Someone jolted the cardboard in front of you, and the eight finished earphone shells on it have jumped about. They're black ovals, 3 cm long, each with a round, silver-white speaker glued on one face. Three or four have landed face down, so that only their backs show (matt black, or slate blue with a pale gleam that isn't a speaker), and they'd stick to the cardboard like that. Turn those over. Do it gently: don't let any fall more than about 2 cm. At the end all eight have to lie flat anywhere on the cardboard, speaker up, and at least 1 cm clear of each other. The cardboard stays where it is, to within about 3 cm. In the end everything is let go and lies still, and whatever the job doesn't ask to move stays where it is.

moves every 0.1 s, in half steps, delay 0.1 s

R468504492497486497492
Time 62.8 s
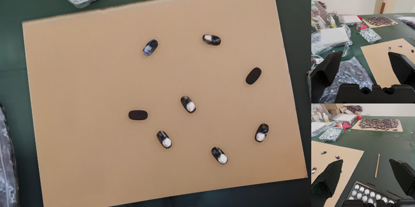C584 R568638282449530580585508552082e566644215 L431615241522525594598497478082e440636187

R434508483497472495492
R393516473495456491488
R370520466493446489492e509492479
R357528464494442488488e514490483
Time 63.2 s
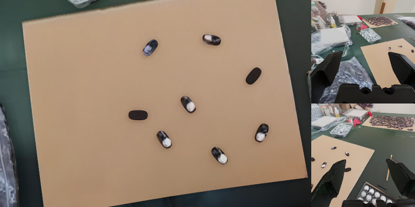C584 R557641280437535569576507565069e566644213 L431615241522525594598497478082e440636187

R354532461496440489492
R355538462498442490488
R358544462499442486492
R365554463500446484489
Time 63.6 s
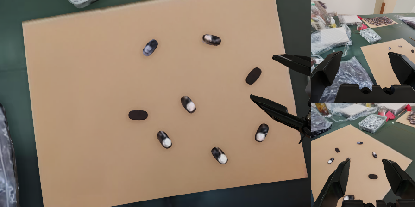C584 R529647273418542539545505589052e567644214 L431615241522525594598497478082e440636187

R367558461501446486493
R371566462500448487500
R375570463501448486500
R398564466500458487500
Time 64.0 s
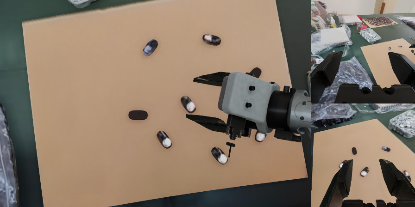C584 R506657268413549512514501599046e564645222 L431615241522525594598497478082e440636187

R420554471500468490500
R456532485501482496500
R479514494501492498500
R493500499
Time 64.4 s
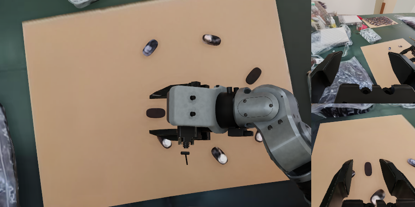C584 R496664265415552499500502600046e560646227 L431615241522525594598497478082e440636187

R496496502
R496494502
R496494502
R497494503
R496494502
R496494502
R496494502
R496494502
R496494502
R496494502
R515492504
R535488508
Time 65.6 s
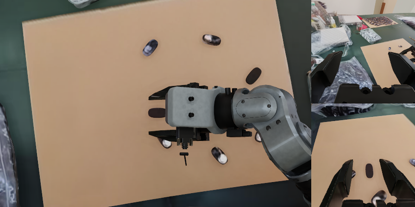C584 R496664265415553500501501600046e561646227 L431615241522525594598497478082e440636187

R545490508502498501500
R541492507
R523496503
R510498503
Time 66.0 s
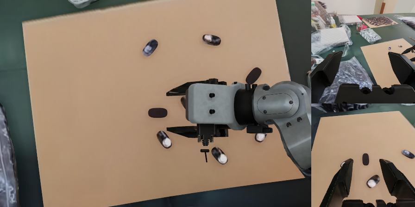C584 R504664266415553500500500600046e564644226 L431615241522525594598497478082e440636187

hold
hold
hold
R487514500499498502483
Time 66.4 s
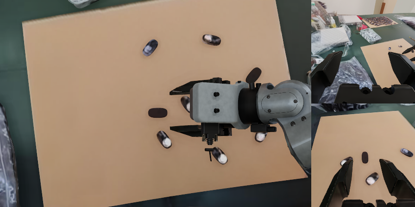C584 R504664267415553500500500600046e564645225 L431615241522525594598497478082e440636187

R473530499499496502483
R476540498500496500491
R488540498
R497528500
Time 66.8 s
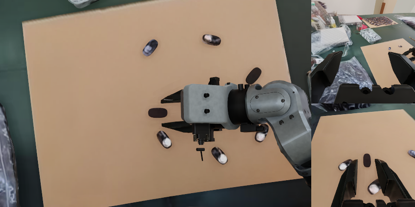C584 R500669266414552498498501600029e563645226 L431615241522525594598497478082e440636187

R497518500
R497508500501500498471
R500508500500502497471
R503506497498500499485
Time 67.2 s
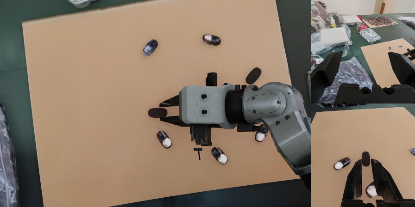C584 R500670267414551499498500600013e562646225 L431615241522525594598497478082e440636187

R501506498498500499490
R501506498498500499490
R503506497498500499490
R503486497498502483490
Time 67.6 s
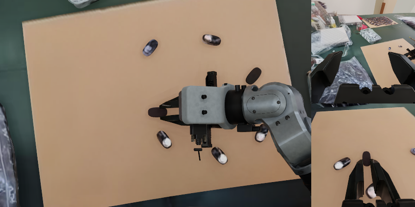C584 R500670267414551499498499600011e562645226 L431615241522525594598497478082e440636187

R501466498498502470490
R500468497500500474490
R501486496499500489490
R503502497
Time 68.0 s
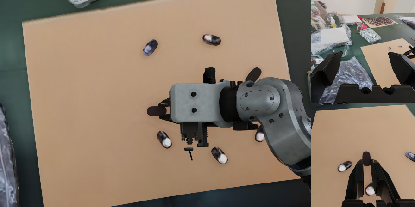C584 R500666266421561498498500600011e562644230 L431615241522525594598497478082e440636187

hold
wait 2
R503498505503488487508
R506498508505476475500
R508500512507468462500
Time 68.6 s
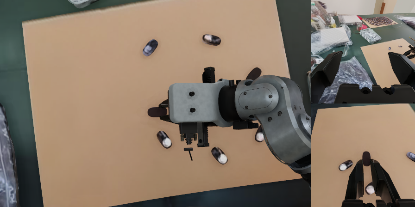C584 R500665267424564495493499600011e562643233 L431615241522525594598497478082e440636187

R510504510507466457500
R510504516509466451500
R513506519510468449500
R515508523515470450500e474426577
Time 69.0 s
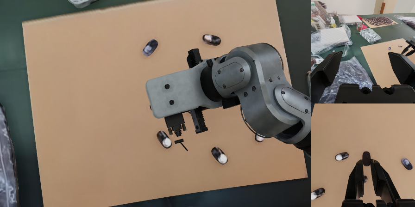C584 R500663270445582485470497595011e559635248 L431615241522525594598497478082e440636187

R517508527518472450500e470422568
R517508527518472450500
R514510524519472451500
R515506533524472452500
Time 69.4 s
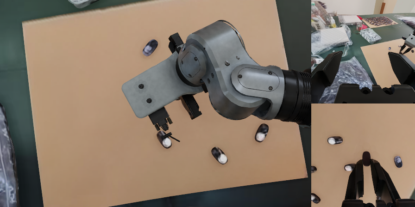C584 R501663275478597488448499586011e552621261 L431615241522525594598497478082e440636187

R514500540529472454500
R514500543534472455500e448440522
R513498544535474457500e448440517
R516500541537476458500
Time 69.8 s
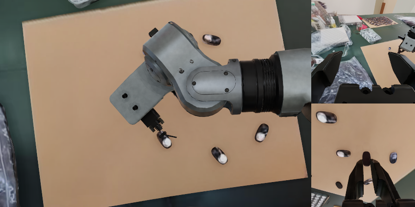C584 R502662281507600507432499573011e542613265 L431615241522525594598497478082e440636187

R515504538536478459500
R513496544542478462500
R511492547545478464500
R498494524538488472500e435476488
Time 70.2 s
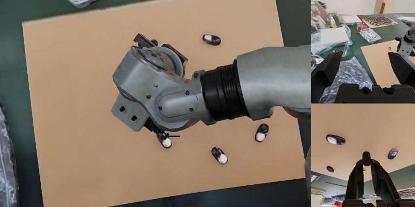C584 R503664284525593526422504562011e534608265 L431615241522525594598496478082e440636187

R486496499533496478500e424480479
R468504469520504488500
R464512455511508496500
R455504451506508502514
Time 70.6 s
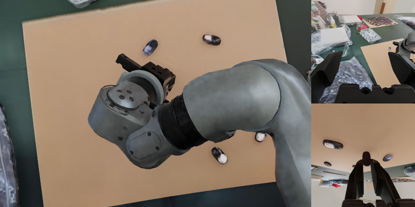C584 R498664280535583542419504559011e520607261 L431615241522525594598496478082e440636187

R448502440503504503507
R455492448498506506528e449488464
R461480466496508512524e466474478
R476466475480508518514
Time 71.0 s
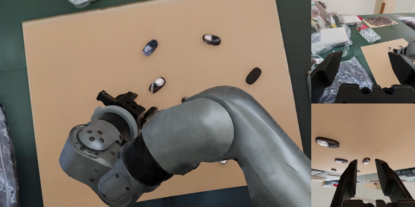C584 R490664269534585541419504558043e513607256 L431615241522525594598496478082e440636187

R481456482471506526500
R492460519479502519500
R498474553491500511500
R508494594500502503500e530478517
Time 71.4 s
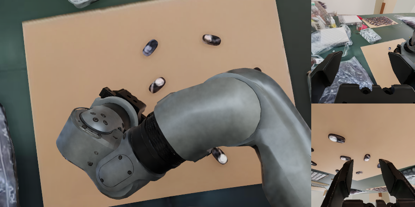C584 R491659271527592529420505560044e517602260 L431615241522525594598496478082e440636187

R515506621503506503500e527490514
R518516608502506501500
R514516591503504503500
R507506555
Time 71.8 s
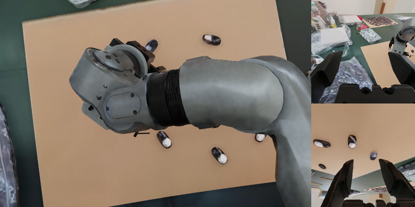C584 R494663287527592527421505562044e521602262 L431615241522525594598496478082e440636187

R501496534506504502500
R496490517506502502500
R497490516506502502500
R497492513506502502500
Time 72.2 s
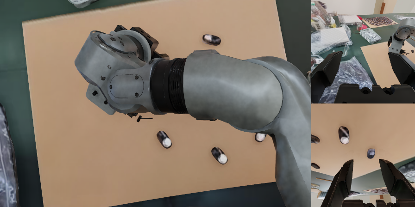C584 R494663290527592527422505562044e522603262 L431615241522525594598496478082e440636187

R497490513506502502500
R499490514506502502500
R497490513506502502500
R497490513506502502500
R497490513506502502500
R497490513506502502500
R497490513506502502500
R496490515506502502500
R494504521506502502494
R488518524503500503494
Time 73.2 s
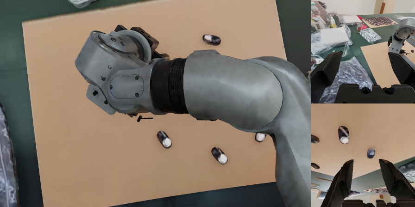C584 R494664290527592527422505562042e521604262 L431615241522525594598496478082e440636187

R491526521
R496524517
R500514516507502501500
R500508513507502501500
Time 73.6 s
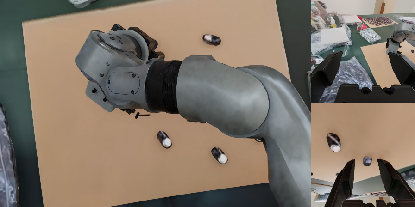C584 R493668291527593527421505562038e520607261 L431615241522525594598496478082e440636187

R501506511504502501462
R502504510503502503462
R507504503498502499477
R504504501498502499489
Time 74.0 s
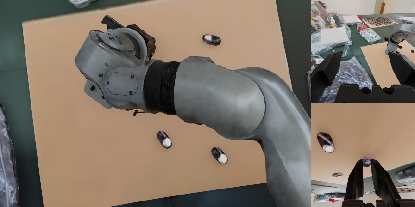C584 R492669293525592530421502562012e519608260 L431615241522525594598496478082e440636187

R504504501498502499489
R504504501498502499489
R504484501488502508490
R504464501478502518490
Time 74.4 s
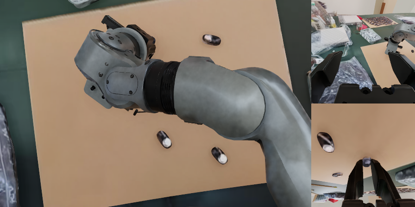C584 R492668293525592529421502562012e520608261 L431615241522525594598496478082e440636187

R498468496480500515490
R487480494490498510490
R490490500
R495492503
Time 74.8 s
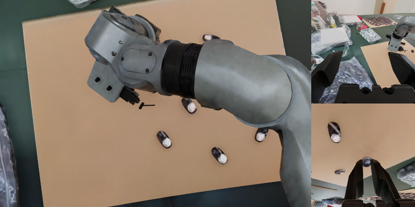C584 R493665293520596520421503561012e524605263 L431615241522525594598496478082e440636187

R496492505
R495492506
R495492506
R495492506
R496492505
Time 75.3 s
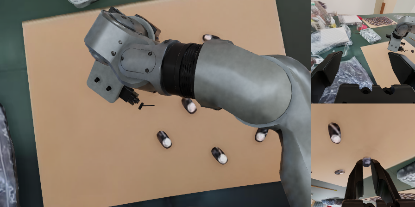C584 R493665293520596520421504561012e524605263 L431615241522525594598496478082e440636187

R496492505
R496492505
R495492506
R495490506
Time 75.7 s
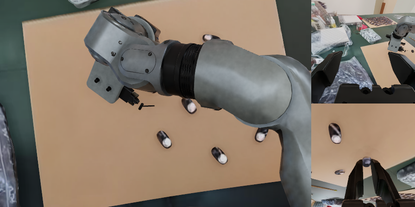C584 R493665293520596520421503561012e524605263 L431615241522525594598496478082e440636187

R498492506
R496494505
R496494505
R496494505
R499494504
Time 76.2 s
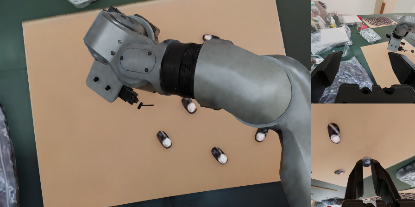C584 R493665293520596520421503562012e524605263 L431615241522525594598496478082e440636187

R497494503
R497496503
R497496503
R497496503
R499496502
R499496502
R499496502
R497496503
R497496503
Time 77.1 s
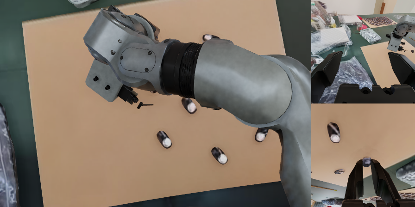C584 R493665293519596520421503562012e524605263 L431615241522525594598496478082e440636187

R499496504
R499496502
R480496484493510512490
R460494467485522521490
R450494454474528535490
R449496448467528543490
R450496447467526550490
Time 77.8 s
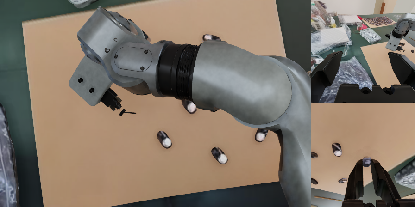C584 R488664288508599509429499571012e524605263 L431615241522525594598496478082e440636187

R449494443466522552490
R450492441467518553490
R448490440469516554490
R450490441469514554490
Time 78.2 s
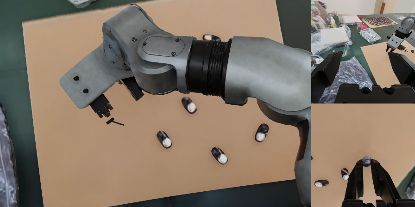C584 R482665280478597490442495581012e532609265 L431615241522525594598496478082e440636187

R453488444470512556490
R453484444469510557490
R455482445470508558490
R456480449470508558490
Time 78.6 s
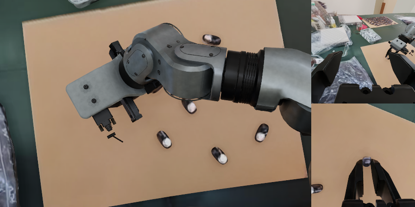C584 R475667269445580475453496588012e542620262 L431615241522525594598496478082e440636187

R459480452470508558490
R463478454470506558490
R466480457470506558490
R494484482476504548490
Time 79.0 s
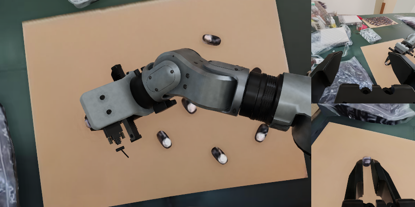C584 R471667262425556466459499591012e547629257 L431615241522525594598496478082e440636187

R522490505481502539490
R558494527491500524490e534520474
R579498533494500513490e540510479
R591496538499498507534
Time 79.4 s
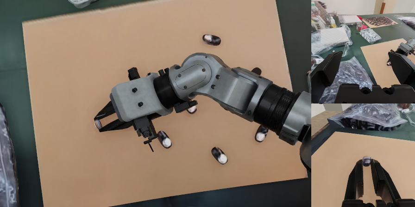C584 R479668264414536464461501592012e553635251 L431615241522525594598496478082e440636187

R592494539501498506534
R580488532503498500525
R567478526504500495506
R541464513508498481500
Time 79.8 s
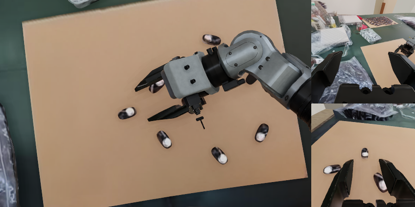C584 R495668271416541465461500592044e561631251 L431615241522525594598496478082e440636187

R520448504511498473500
R518458500514494467500
R521478494511490468500
R530488498515486463500
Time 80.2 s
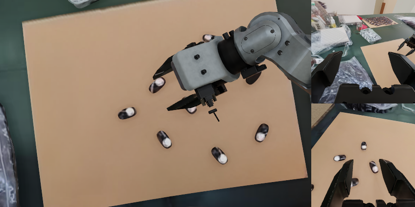C584 R500661273425557467459499591044e566624253 L431615241522525594598496478082e440636187

R542492503519482454500
R549496506525480451500
R549498506525480451500e496464515
R553504507526482452500
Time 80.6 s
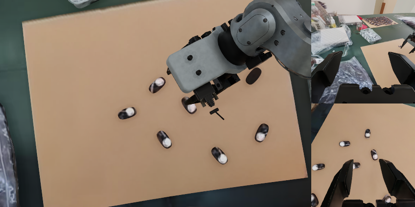C584 R507658275449581469448500586044e566614257 L431615241522525594598496478082e440636187

R551502510529482452500
R554504510532480451500
R554506510533480452500
R556512510535480454500
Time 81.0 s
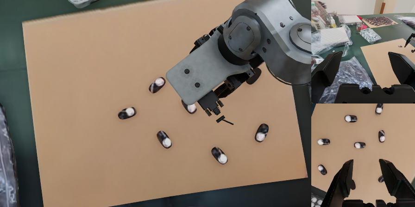C584 R516657277479596482438501579044e565608259 L431615241522525594598496478082e440636187

R555512511535480457500
R555514511538480456500e492464506
R555516511540480458500e489466507
R556520510540480458500
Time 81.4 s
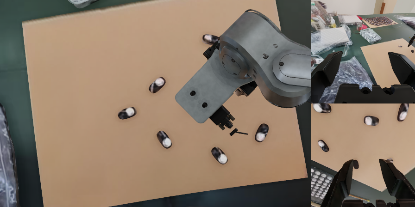C584 R523658279503600501430501572044e564604260 L431615241522525594598496478082e440636187

R559526507538482459500
R545520508534482468500
R535516508529486477500
R520510504516492487500e487492507
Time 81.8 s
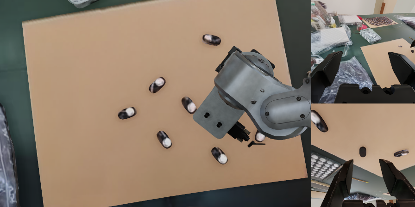C584 R532662280525594525423503563044e561601262 L431615241522525594598496478082e440636187

R509504502508496494500e489490504
R504502498
R503506493
R499504494
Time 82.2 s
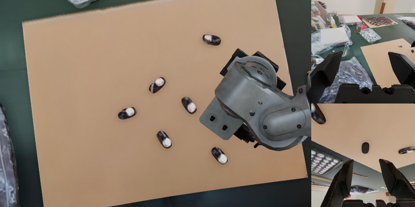C584 R533661281527592529422503563044e560600263 L431615241522525594598496478082e440636187

R498504496
R498504496
R500502497
R501502496
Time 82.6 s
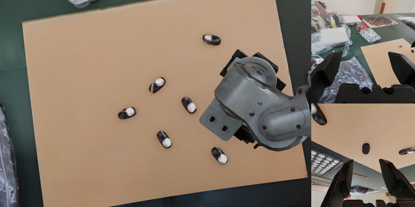C584 R533662281527592529422503563044e560601263 L431615241522525594598496478082e440636187

R501502496
R498502496
R500502497
hold
R500502497
R500502497
R499518494499500502493
R499532492499502502493
R499538494
R499534502
R499526502
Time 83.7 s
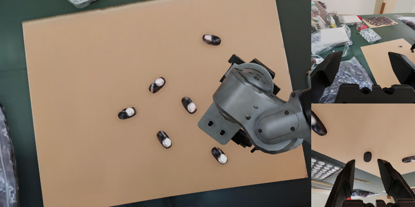C584 R533666280527592528423504563038e559603263 L431615241522525594598496478082e440636187

R500518500
R500510500503498500462
R501506498500498500462
R503506497498498499477
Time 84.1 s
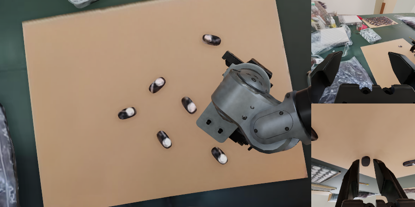C584 R533669280526592530422502563012e558605263 L431615241522525594598496478082e440636187

R502506494498498499489
R502506494498500499489
R502506494498500499489
R502486494488500508490
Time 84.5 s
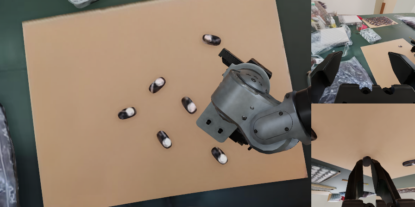C584 R533669281526592530422502563012e560604263 L431615241522525594598496478082e440636187

R502466494476498517490
R498470493479498516490
R485488490487494510490
R488500493495494503490
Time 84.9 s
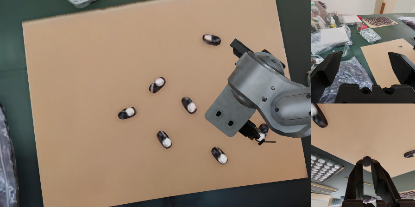C584 R534664281521595521423503564012e564601260 L431615241522525594598496478082e440636187

R495500496
hold
hold
R467498509491518511490
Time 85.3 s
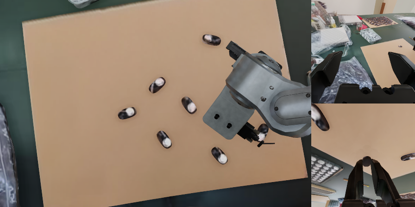C584 R533664280520596520422503562012e563602261 L431615241522525594598496478082e440636187

R435496519482536519490
R416496524472546531490
R419496524467550538490
R421494524469548544490
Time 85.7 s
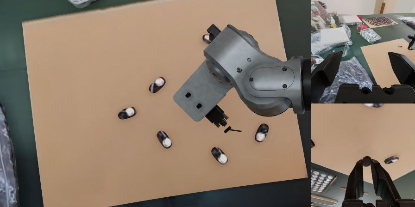C584 R522664284508600504437502578012e558605263 L431615241522525594598496478082e440636187

R420492525472546547490
R423492525475544549490
R423490525478542552490
R426492525480540553490
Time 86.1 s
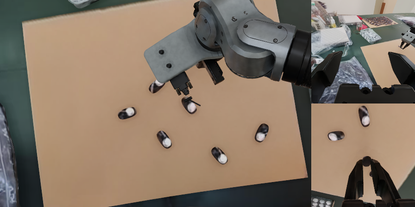C584 R511665287484598490457502590012e554610264 L431615241522525594598496478082e440636187

R426488525484538554490
R431490524489538555490
R434488524490536556490
R437488521493532556490
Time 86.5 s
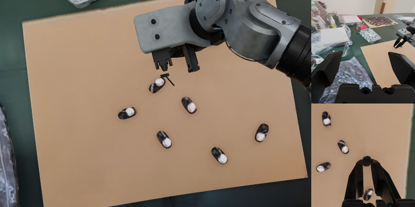C584 R501666291453588489480502598012e553617262 L431615241522525594598496478082e440636187

R437484521496530559490
R441484519499528558490
R442482520502528558490
R446482518505526558490
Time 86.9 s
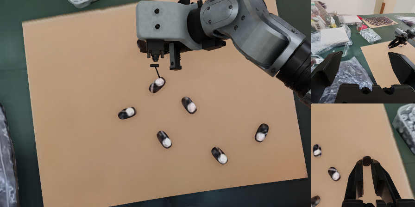C584 R490667293424564499500502600012e554627257 L431615241522525594598496478082e440636187

R451484519507526558490
R488488511508516548490
R526492506507508539490
R565494496507500523490
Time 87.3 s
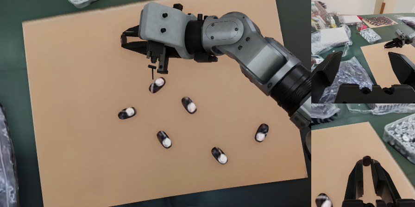C584 R488668295410541511512501599012e555634252 L431615241522525594598496478082e440636187

R583496490504498514490
R599496486502498504534
R598494481499498504534e553500460
R582486482498498499525e548494467
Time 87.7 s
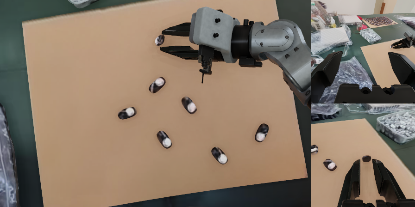C584 R506669293408539511513501599039e564634246 L431615241522525594598496478082e440636187

R564474488502498494505
R545462493500498477500
R523452491495498468500
R506442492494498469500
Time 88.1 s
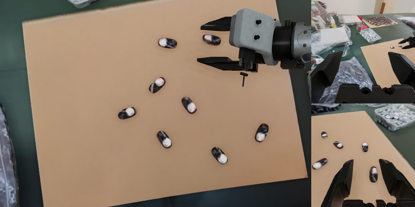C584 R516663292414550511512499599044e572629244 L431615241522525594598496478082e440636187

R498442490493498477500
R493466487493498489500
R495484491
R497494495
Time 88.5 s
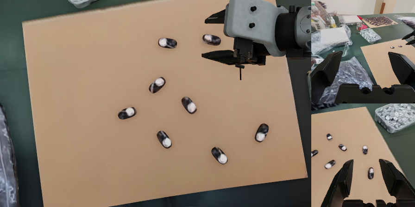C584 R516657291420559508511501599044e575622246 L431615241522525594598496478082e440636187

R498494499
R498494499
R498494499
R498494499
R498494499
R498494499
R498494499
R498496499
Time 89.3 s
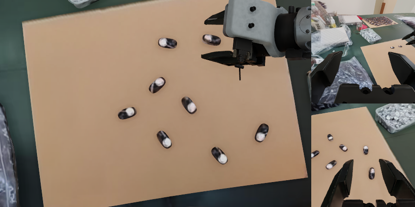C584 R516656291420559509511501599044e575622246 L431615241522525594598496478082e440636187

hold
hold
hold
hold
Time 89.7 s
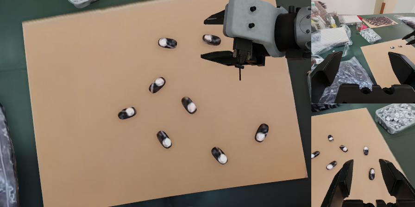C584 R516656291419558509511501599044e575622246 L431615241522525594598496478082e440636187

hold
hold
hold
hold
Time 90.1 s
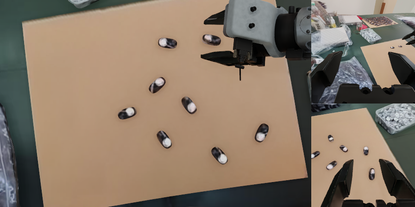C584 R516656291419558509511501599044e575622246 L431615241522525594598496478082e440636187

hold
hold
hold
hold
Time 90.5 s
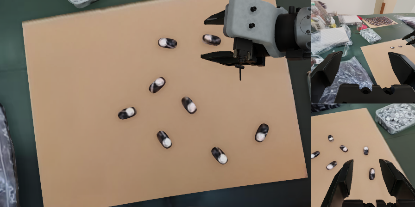C584 R516656291419558509511501599044e575622246 L431615241522525594598496478082e440636187

done
